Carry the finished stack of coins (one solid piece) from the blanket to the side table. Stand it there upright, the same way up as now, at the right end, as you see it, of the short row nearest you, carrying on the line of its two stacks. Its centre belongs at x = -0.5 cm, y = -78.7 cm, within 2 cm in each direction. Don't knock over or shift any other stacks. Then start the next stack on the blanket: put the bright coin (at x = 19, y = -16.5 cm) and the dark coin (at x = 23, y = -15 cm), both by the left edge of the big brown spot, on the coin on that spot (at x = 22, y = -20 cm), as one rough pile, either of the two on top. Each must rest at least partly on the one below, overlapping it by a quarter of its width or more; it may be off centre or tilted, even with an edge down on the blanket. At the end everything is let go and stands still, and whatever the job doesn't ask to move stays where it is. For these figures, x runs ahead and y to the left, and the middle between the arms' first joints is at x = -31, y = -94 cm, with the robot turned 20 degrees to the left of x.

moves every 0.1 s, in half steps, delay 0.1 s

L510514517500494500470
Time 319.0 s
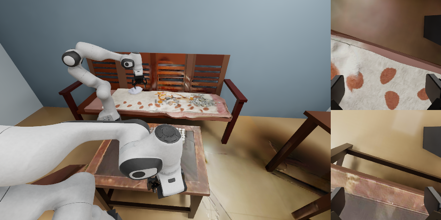C536 R501644311499600502403499474085e387560277 L435643540500600501404500473085e322560506

L518526534500488500470
L532550562500478500470
L542570587499472503485
L554594610499464505500
L563608625500460507500
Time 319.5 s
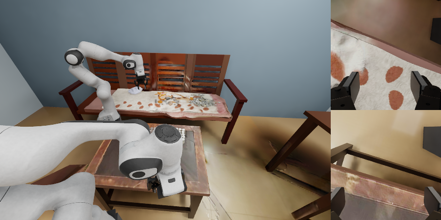C536 R501644311499600502403499474085e387560277 L439648547503600500407503464055e328557507

L571612635501458509500
L577614640501456509500
L580612641501456509500
L580612641501456509500
L580612641500456507500
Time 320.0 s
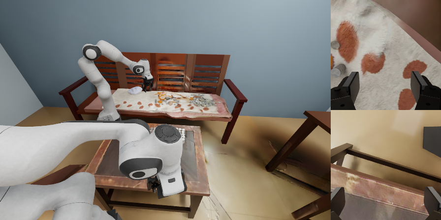C536 R501644311499600502403499474085e387560277 L452668573502600500422502438055e358553519

L580612638499456505500
L576614627498456504500
L572614613497458502500
L557610585497468502500
L545606559498480501500
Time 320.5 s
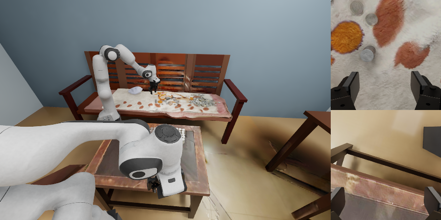C536 R501644311499600502403499474085e387560277 L463687595500600501439501421055e383559533

L529586534498488501500
L520566518497492499500
L512538509497494499500
L510518506
L508508502
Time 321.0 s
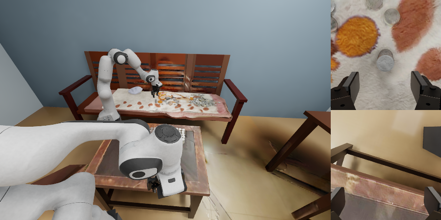C536 R501644311499600502403499474085e387560277 L466699599499600501442500419055e394566539

L507504503
L505506501
L504506500
L504508500
L504508500
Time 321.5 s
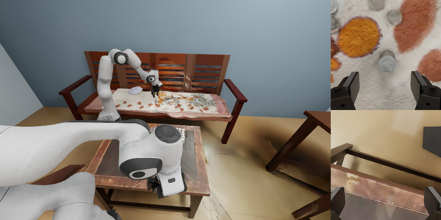C536 R501644311499600502403499474085e387560277 L466699600499600500443500418055e394566540

L503506501
L503506501
hold
hold
hold
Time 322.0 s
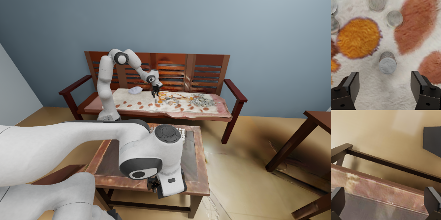C536 R501644311499600502403499474085e387560277 L467700600499600500444499417055e395566540

hold
L499510498500500500493
L496524498500500500493
L495540496500500500493
L494548494
L493546492
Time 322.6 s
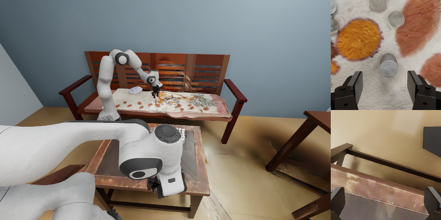C536 R501644311499600502403499474085e387560277 L467704600500600500444500417048e396568541

L491540493
L492532495
L493524497
L493520497
L496512498
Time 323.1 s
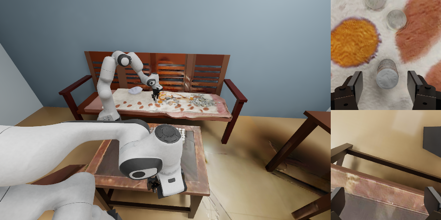C536 R501644311499600502403499474085e387560277 L467711599499600500444500417048e400571543

L496512498
L496514498
L496514498
L496512498
L496508498
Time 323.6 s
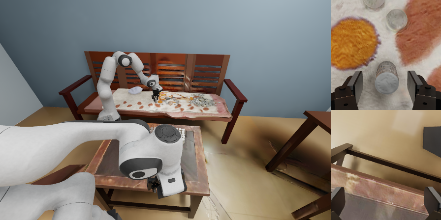C536 R501644311499600502403499474085e387560277 L466713599499600500445500417048e401572544

L497504499
hold
hold
hold
L497498499500504500460
L497498499500502500460
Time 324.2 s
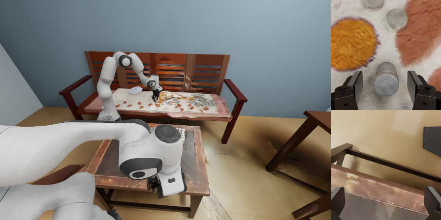C536 R501644311499600502403499474085e387560277 L466714599499600500444500417048e401572544

L497498499500502500460
L497498499500500500467
L497498499500500500477
L497498499500500500477
L498498497500500500477
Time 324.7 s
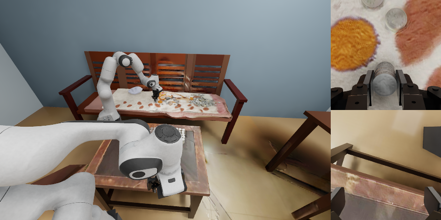C536 R501644311499600502403499474085e387560277 L466714599500600500443500418023e400571544

L498498497
L498498497
L498498497
L498498497
L498498497
L498498497
L498498497
L498498497
L498498497
L498498497
L498498497
L499498498
L499476498
L499452498
L499416487500494500490
L497386476500488500490
L496378435500480500490
L492382397501474502490
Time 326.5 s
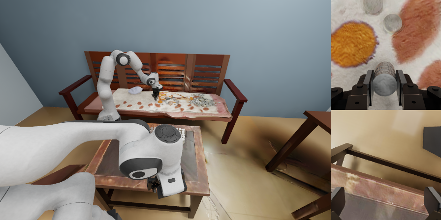C536 R501644311499600502403499474085e387560277 L467702596501600499447500415023e395567539

L489404360502470503490
L485426341503470505490
L481440339506470506490
L480446342506470506490
L480446346505468504490
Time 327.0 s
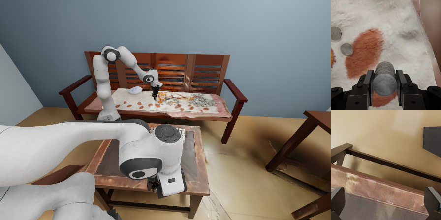C536 R501644311499600502403499474085e387560277 L468689565501600497464498407023e381557527

L484442351507468503490
L486440352507468503490
L487440354507470503490
L490446355508470502490
L492450354508468502490
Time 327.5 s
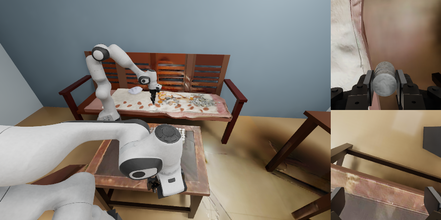C536 R501644311499600502403499474085e387560277 L466681533500600497484497401023e369553518

L493458352508468502490
L496462349505468501490
L498468348505468501490
L501472346504466500490
L503478342503466501490
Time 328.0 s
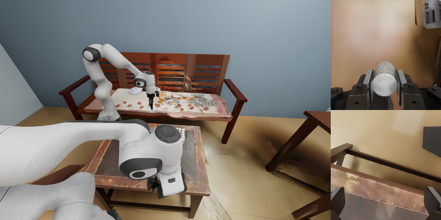C536 R501644311499600502403499474085e387560277 L464676501500600499503499400023e363552512

L508478337501466502490
L513480334500466500490
L518484331499466503490
L522492326498466504490
L525498324499466505490
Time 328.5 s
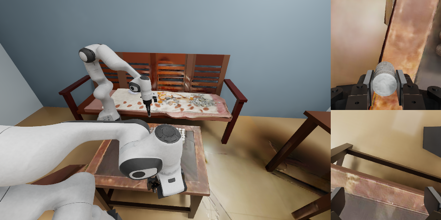C536 R501644311499600502403499474085e387560277 L461673470502600500523500403023e364553508

L528510332499472505490
L531518342500480504490
L534528370502490503490
L536536392504494502490
L538534424504496502490
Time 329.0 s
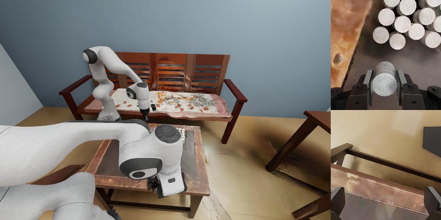C536 R501644311499600502403499474085e387560277 L460676442500600498533498406023e375555504

L538530442
L538520466
L536508478505496497490
L534502487504496495490
L533498489504498495490
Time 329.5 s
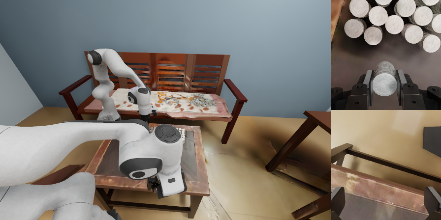C536 R501644311499600502403499474085e387560277 L461680436498600498534499406023e382558502

L532496490504498495490
L532498490504498495490
L525500492
L518502494
L509504499
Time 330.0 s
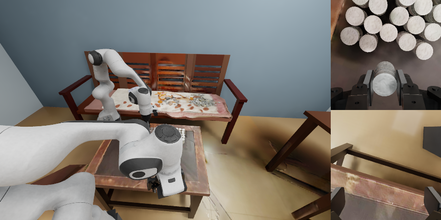C536 R501644311499600502403499474085e387560277 L464679434501600499535499406023e384558501

L504504502
L500500504
L498496504
L495494503
L497494502
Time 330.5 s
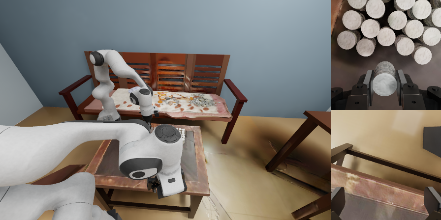C536 R501644311499600502403499474085e387560277 L465680434499600500535500406023e386559501

L497496502
L498496504
L498496504
L498496504
L498496504
L498496504
L498496504
L498496504
L498498504
L498500504
L497502502
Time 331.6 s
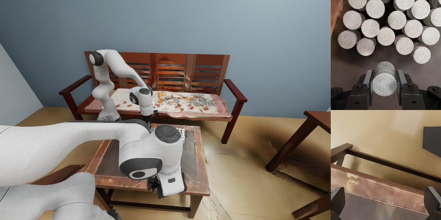C536 R501644311499600502403499474085e387560277 L465679434500600500535500406023e385559501

L497504502
L497504502
hold
hold
hold
hold
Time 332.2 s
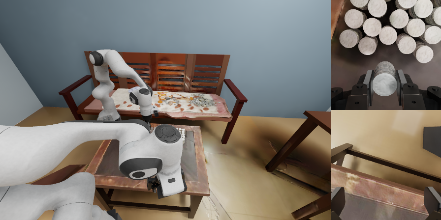C536 R501644311499600502403499474085e387560277 L465680435500600500535501406023e385559501

hold
L501522497
L501546497
L501544497
L501556495
L506558490
L508554486
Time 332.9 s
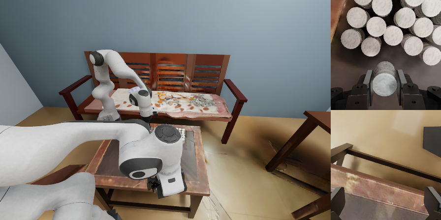C536 R501644311499600502403499474085e387560277 L464685436501600501535500406023e386559501

L507552484
L509548483
L508544486
L508536486
L509532488
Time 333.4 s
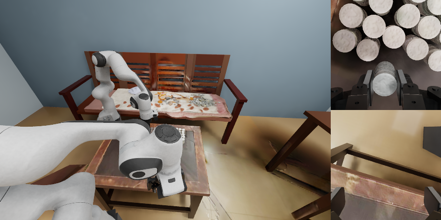C536 R501644311499600502403499474085e387560277 L463691436500600501535500406023e390561500

L509532488
L509528488
L509524488
L507522489
L507520489
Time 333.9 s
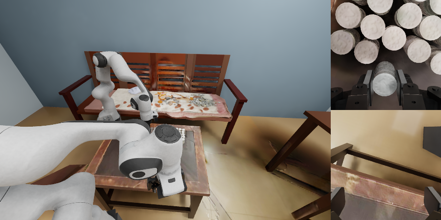C536 R501644311499600502403499474085e387560277 L463692436500600501535500406023e391562499

L509518488
L509518488
L507520489
L508518490
L509514492
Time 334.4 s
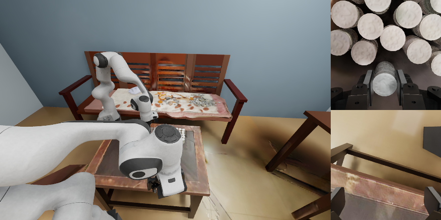C536 R501644311499600502403499474085e387560277 L463695435500600500535500406023e393563499

L509508492
L509504492
L508504493
L509504495
L509504495
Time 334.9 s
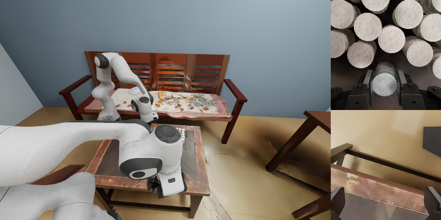C536 R501644311499600502403499474085e387560277 L464696435500600500535500406023e394564499

L509504495
L507504496
L507504496
L506504494
L504504495
L502504496
hold
L498504501
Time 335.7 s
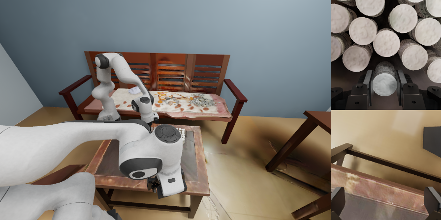C536 R501644311499600502403499474085e387560277 L465696434500600500535500406023e395564499

L497504502
L497504502
L497504502501500502514
L497504502501500502511
L497504502501500502511
L497502502501500502506
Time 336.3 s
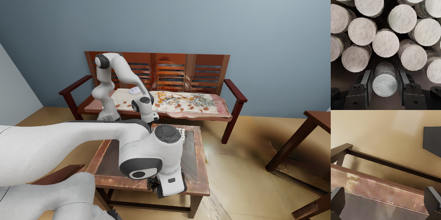C536 R501644311499600502403499474085e387560277 L465697434500600500535500406035e395564498

hold
L503490501
L501488502
L499490503
L498492504
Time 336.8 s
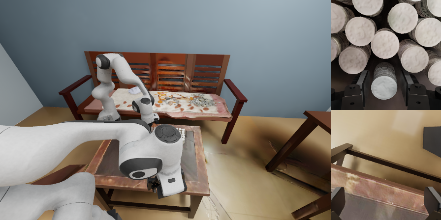C536 R501644311499600502403499474085e387560277 L465698434499600500535500406034e396565498

L496492505
L496492505
L495476503
L495460503
L491432501
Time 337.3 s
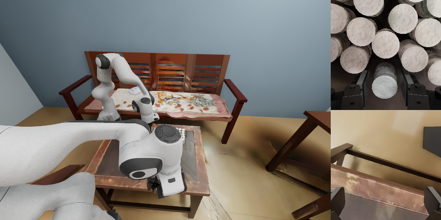C536 R501644311499600502403499474085e387560277 L465696434500600501535501406034e394564499

L487408498
L492384514497502502500
L496370533495506503500
L520404584495512503500
L539444624492518502500
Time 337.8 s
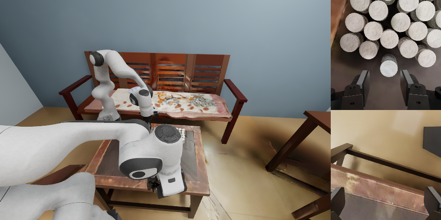C536 R501644311499600502403499474085e387560277 L466676438501600503532503405034e385559502

L552486653492522502505
L554514665491522505505
L552526662491522505505
L553526652490524503500
L553528643489524502500
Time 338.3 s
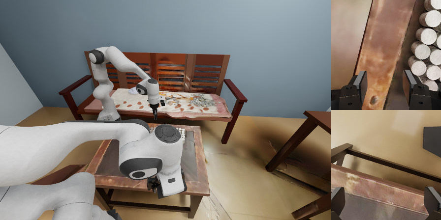C536 R501644311499600502403499474085e387560277 L479674470500600504518504402039e381556508

L555532639489524502500
L559540637487524501500
L563550637487524501500
L569556636487524501500
L575560634488524500500
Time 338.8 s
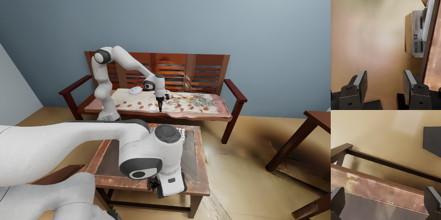C536 R501644311499600502403499474085e387560277 L488678501500600503503503400039e386558514

L580562634488524500500
L584564636488524500500
L583564639488526500500
L587564642490526499500
L585564643490526499500
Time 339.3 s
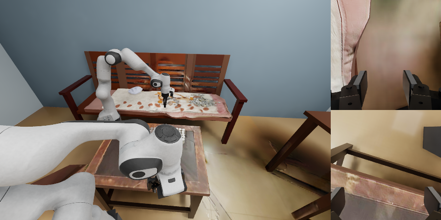C536 R501644311499600502403499474085e387560277 L500686531499600501487501401039e397564523

L586564644490524499500
L584564645490524499500
L585564647491526501500
L585564647491526501500
L586564649490526499500
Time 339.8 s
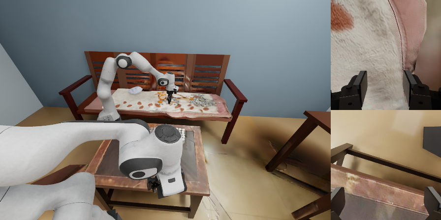C536 R501644311499600502403499474085e387560277 L512694560499600500472500404039e410576534

L583572639492520498500
L580582629492514498500
L566592598492508498500
L556598574492506498500
L543588544493504497500
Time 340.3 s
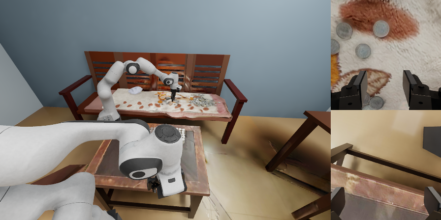C536 R501644311499600502403499474085e387560277 L522705584498600499465499407039e420593545

L533574527493504497500
L524548513493502497500
L519526508493502497500
L513514506493502497500
L509510504493502497500
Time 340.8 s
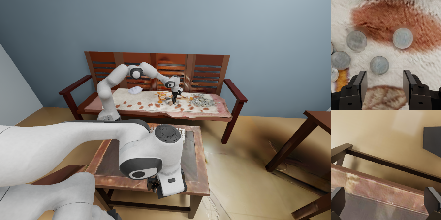C536 R501644311499600502403499474085e387560277 L525713587498600499464499407039e424602547

L508512502493504497500
L505516501493504497500
L505516501493502497500
L504514500493500497500
L506508499
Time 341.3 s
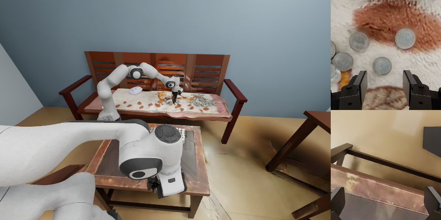C536 R501644311499600502403499474085e387560277 L525714588498600498463498407039e424604548

L507502496
L506498494
L504496495
L501496497
hold
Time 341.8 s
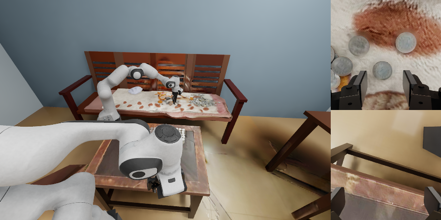C536 R501644311499600502403499474085e387560277 L526714587500600496463496407039e424605549

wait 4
L500510500
L502518499
L503522498
L503526498
L506526499
L506520499
L509512499
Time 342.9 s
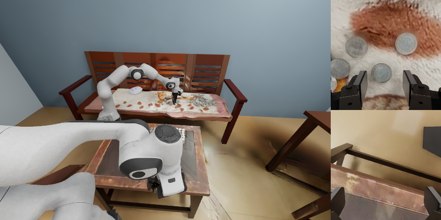C536 R501644311499600502403499474085e387560277 L526717587499600496463496407039e425606549

L509508499
L509504499
L509504499
L509504499
L507508500
L506512499
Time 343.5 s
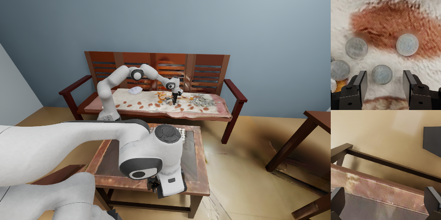C536 R501644311499600502403499474085e387560277 L527718587500600496463496407039e425607549

L503514498
L502514499
L503512501
L503510501
L503508501
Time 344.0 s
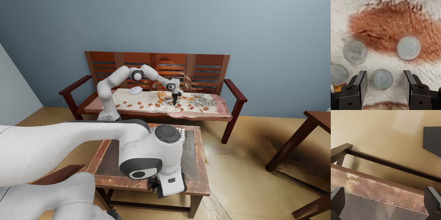C536 R501644311499600502403499474085e387560277 L527720587500600496463496407039e425608549

L502508499
L502508499
L502508499
L502508499
L502508499
L502508499
L502508499
L502508499503500501461
L502508499501500502461
L502506499501500502461
L500500500500500500476
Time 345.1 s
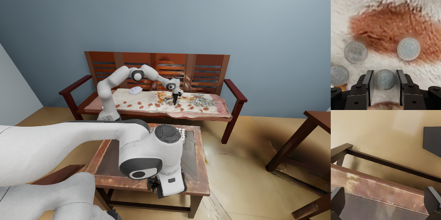C536 R501644311499600502403499474085e387560277 L527719587500600496463496407024e425608549

L500500500500500500477
L500500500500500500477
L500500500500500500477
L500486500500504500490
L500470500500506500490
L503460493500520500490
L504452488500534500490
L506456478501542502490
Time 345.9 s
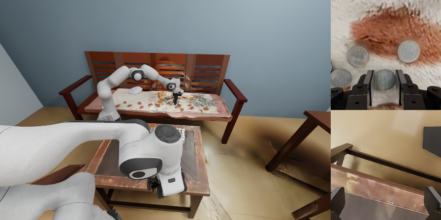C536 R501644311499600502403499474085e387560277 L529717586501600496456497410023e426608548

L505460469501546502490
L504468467502548503490
L504474467505550504490
L501488474508544505490
L501500478508538505490
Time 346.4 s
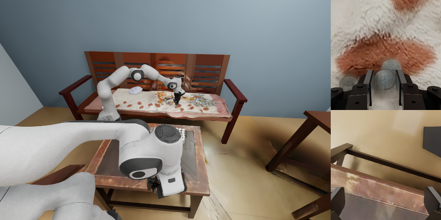C536 R501644311499600502403499474085e387560277 L533715579502600494432497426023e426609547

L498510489508524505490
L496516500506514506490
L493510509506508506490
L494502513507506503490
L493494516507506503490
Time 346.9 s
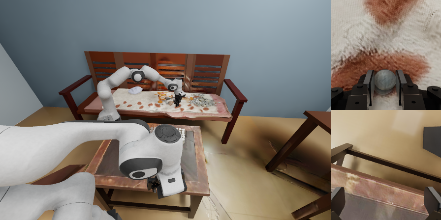C536 R501644311499600502403499474085e387560277 L534718576501600494427497432023e427610546

L492490514507506503490
L492490514507504503490
L492490514507504503490
L493490511505502504490
L494492506
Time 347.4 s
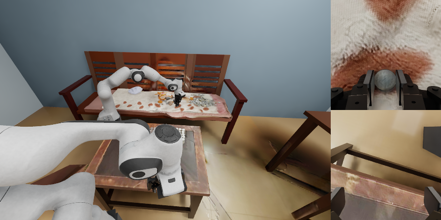C536 R501644311499600502403499474085e387560277 L534718577500600496425498434023e427610546

L495494503
L496496500
L497498499
hold
hold
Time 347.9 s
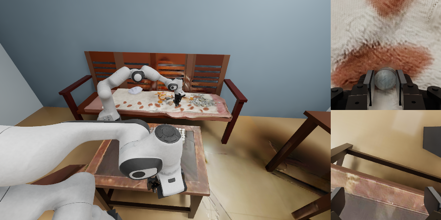C536 R501644311499600502403499474085e387560277 L533717578499600496425497434023e427610547

hold
L499502498
L497504499
L498504501500502500516
L498504501500502500516
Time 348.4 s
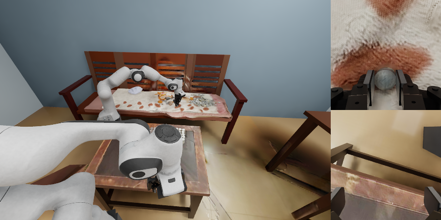C536 R501644311499600502403499474085e387560277 L533717577499600496425497434023e427610547

L497504499500502500516
L499504498500500500512
L499504498
L499504498
L499504498
L499504498
L499504498
L499504498
hold
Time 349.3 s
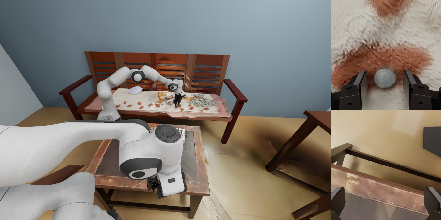C536 R501644311499600502403499474085e387560277 L533718577499600496425497434039e427610547

L501482502500502500500
L503460505502504499500
L509460527501520497500
L513464548501536497500
L516478565499546498500
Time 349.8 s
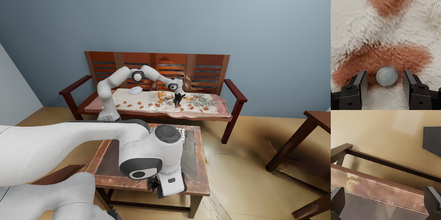C536 R501644311499600502403499474085e387560277 L534715579499600497421498439039e427611547

L521494574499548498500
L525508565499538498500
L528516551498528497500
L525516530498518497500
L521510515499510498500
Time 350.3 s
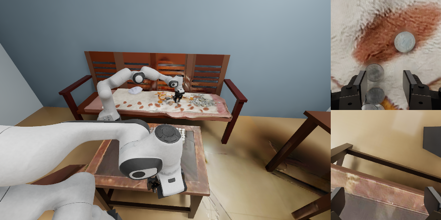C536 R501644311499600502403499474085e387560277 L535714590499600497409498458039e427618551

L517502506499506498500
L514494503
L513492502
L510492501
L507496500
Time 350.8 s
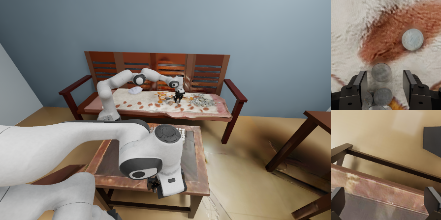C536 R501644311499600502403499474085e387560277 L536714591499600496409498459039e428622551

L505500501
L503504501
L502504499
hold
hold
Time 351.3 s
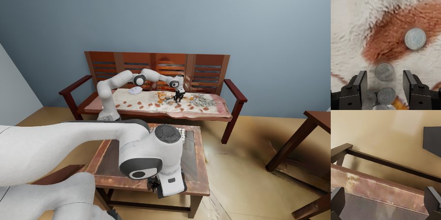C536 R501644311499600502403499474085e387560277 L537715591500600496408498460039e428624551

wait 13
L497508499
L497516499
L499520498
L499526498
L501528497
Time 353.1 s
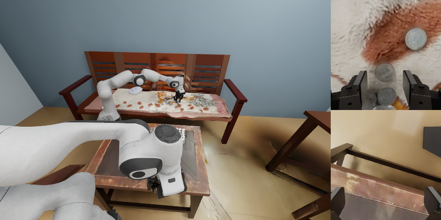C536 R501644311499600502403499474085e387560277 L537715591499600497408498460039e428624551

L503524498
L504518500
L507514500
L507510500
L509510499
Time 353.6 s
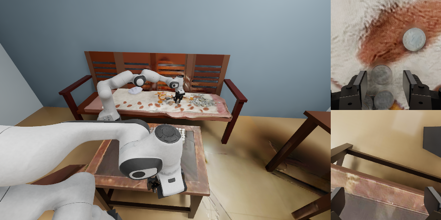C536 R501644311499600502403499474085e387560277 L536718591498600496408497460039e428625551

L509510499
L509512499
L508514502
L508514502
L507514503
L507512503
L507512503
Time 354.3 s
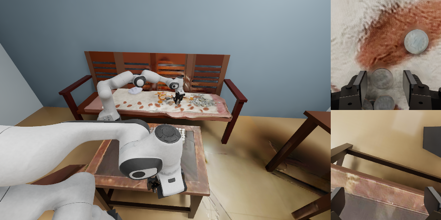C536 R501644311499600502403499474085e387560277 L536720591499600496408497460039e429627551

L507510503
L507510503
L505510501
L505510501
L505510501
L505510501
L505510501
L503508501
L503508501
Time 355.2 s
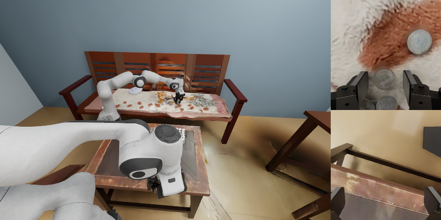C536 R501644311499600502403499474085e387560277 L537720591499600497408498460039e429628550

L502508499500500500461
L502508499500500500461
L502508499500500500461
L502512499499500498475
L497514499500500500477
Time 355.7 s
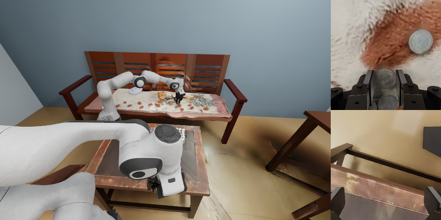C536 R501644311499600502403499474085e387560277 L538719591499600497408498460023e429628550

L497514499500500500477
L496514498500500500477
L496514498
L496514498
L495514499
L495514499
L495514499
L495514499
L495514499
L495514499
L495514499
L495514499
L495514499
L495514499
L495496499
L495480499
L491462485
L485442471
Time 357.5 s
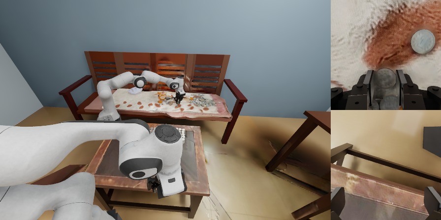C536 R501644311499600502403499474085e387560277 L538719591500600497408499460023e429626550

L474444445
L463450422
L453468417496498505490
L448486421497498507490
L450498444497498507490
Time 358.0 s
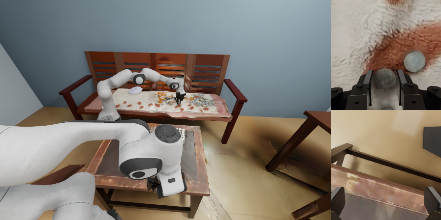C536 R501644311499600502403499474085e387560277 L539716582502600498408501461023e429618548

L455506464497498507490
L463498480496498505490
L468490489
L468490489498496504490
L468490489498496504490
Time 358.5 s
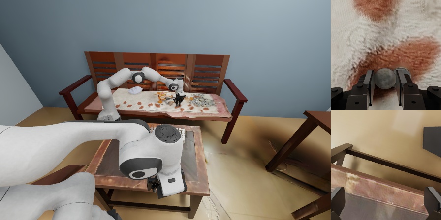C536 R501644311499600502403499474085e387560277 L537718579501600498408500462023e428614547

L468490489498496504490
L468490489496496505490
L468490489496498505490
L472492489496498505490
L475500485496500505490
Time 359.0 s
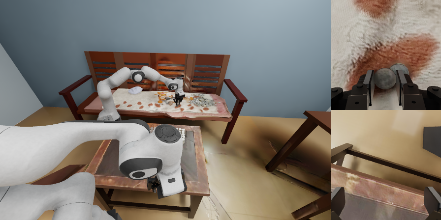C536 R501644311499600502403499474085e387560277 L536715580502600498408501460023e427612548

L480510482496500505490
L485518483
L494518490
L501512497
L505504501
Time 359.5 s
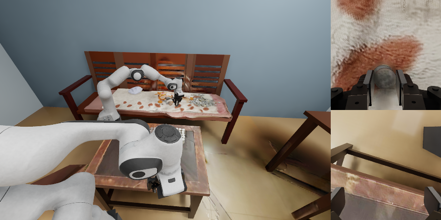C536 R501644311499600502403499474085e387560277 L532716577499600497408498460023e426609548

L508500505
L508500505
L507500503
L507500500
L507502500
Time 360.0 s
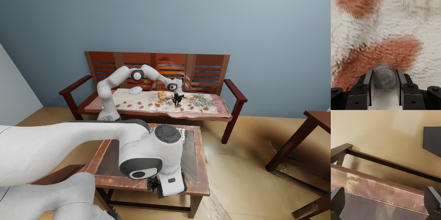C536 R501644311499600502403499474085e387560277 L532716578499600497408498460023e426609548

L507502500
L507502500
L504504500
L503504498
L502504499
L502504499
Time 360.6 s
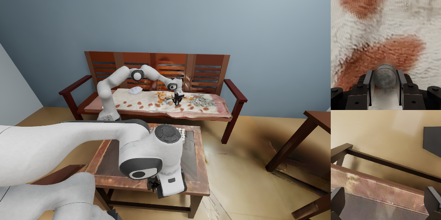C536 R501644311499600502403499474085e387560277 L533716578500600497408499460023e426609548

hold
L499502498
L499504498
L498502497501502502522
L499502498501502502522
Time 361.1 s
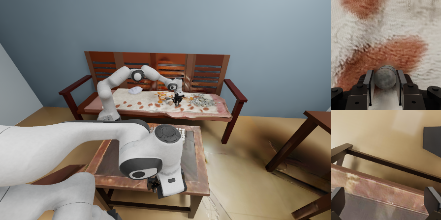C536 R501644311499600502403499474085e387560277 L533717578500600496408499460023e426610548

L499500498501502502522
L499500498501502502516
hold
hold
hold
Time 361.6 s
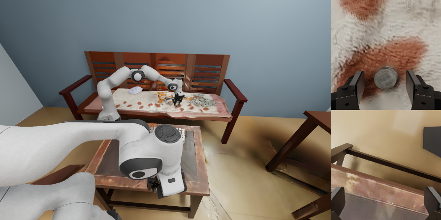C536 R501644311499600502403499474085e387560277 L533717578500600496408498460045e427610548

hold
hold
L498500504
L498500504
L498500504
L499476503
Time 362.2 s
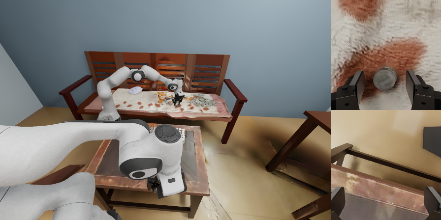C536 R501644311499600502403499474085e387560277 L533717578499600497408498460045e427610548

L498454501
L495426499
L485406495
L473402490
L462408483
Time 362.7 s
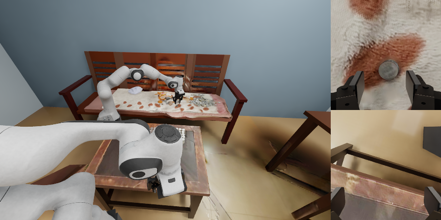C536 R501644311499600502403499474085e387560277 L535707579500600498408499461045e425606547

L455430480
L451450480
L456472484
L462488488
L467494492
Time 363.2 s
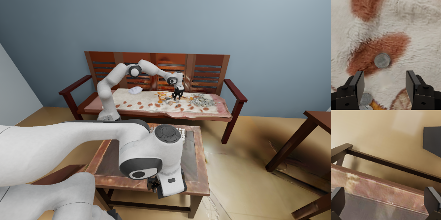C536 R501644311499600502403499474085e387560277 L532698577499600498408499461045e423598546

L473496493
L476496495
L478492494
L481494495
L481500492
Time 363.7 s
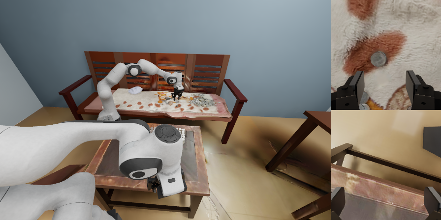C536 R501644311499600502403499474085e387560277 L530697577500600498408499460045e421596546

L484508489
L490514487
L497514490
L502508496
L505502501
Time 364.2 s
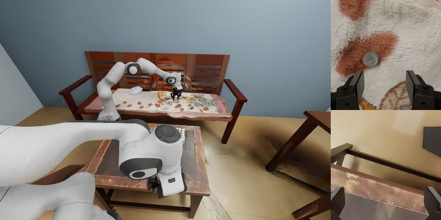C536 R501644311499600502403499474085e387560277 L528698575499600497408498461045e420594546

L506500506
L506500506
L507500503
L507500503
L507500500
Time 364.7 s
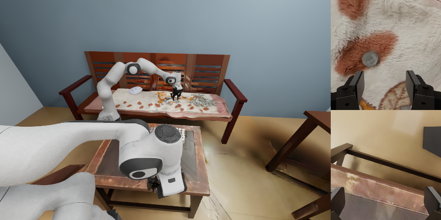C536 R501644311499600502403499474085e387560277 L528697576499600497408498461045e420594546

L507500500
L505502501
L503502501
L503504501
L503506501
L503504501
L500504500
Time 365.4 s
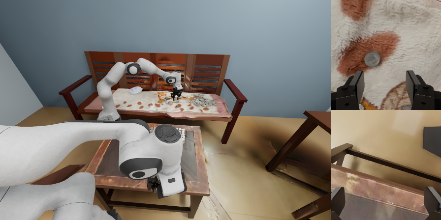C536 R501644311499600502403499474085e387560277 L528697576500600497408498461045e420594546

hold
hold
hold
hold
hold
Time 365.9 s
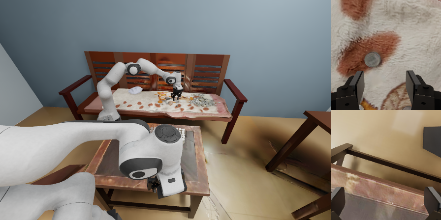C536 R501644311499600502403499474085e387560277 L528698576499600497408498460045e420595546

hold
hold
hold
hold
hold
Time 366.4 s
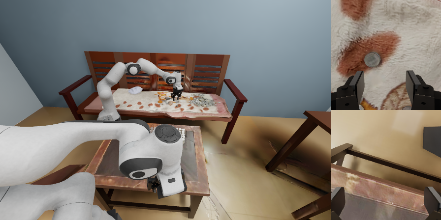C536 R501644311499600502403499474085e387560277 L528698576499600497408498460045e420595546

hold
hold
hold
hold
hold
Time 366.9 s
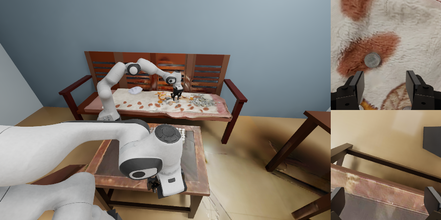C536 R501644311499600502403499474085e387560277 L528698576499600497408498461045e420595546

hold
hold
hold
hold
hold
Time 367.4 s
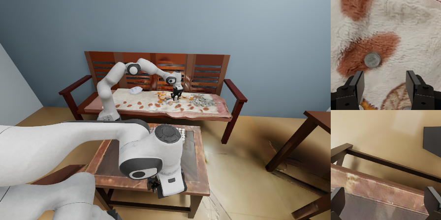C536 R501644311499600502403499474085e387560277 L528698576499600497408498461045e420595546

done
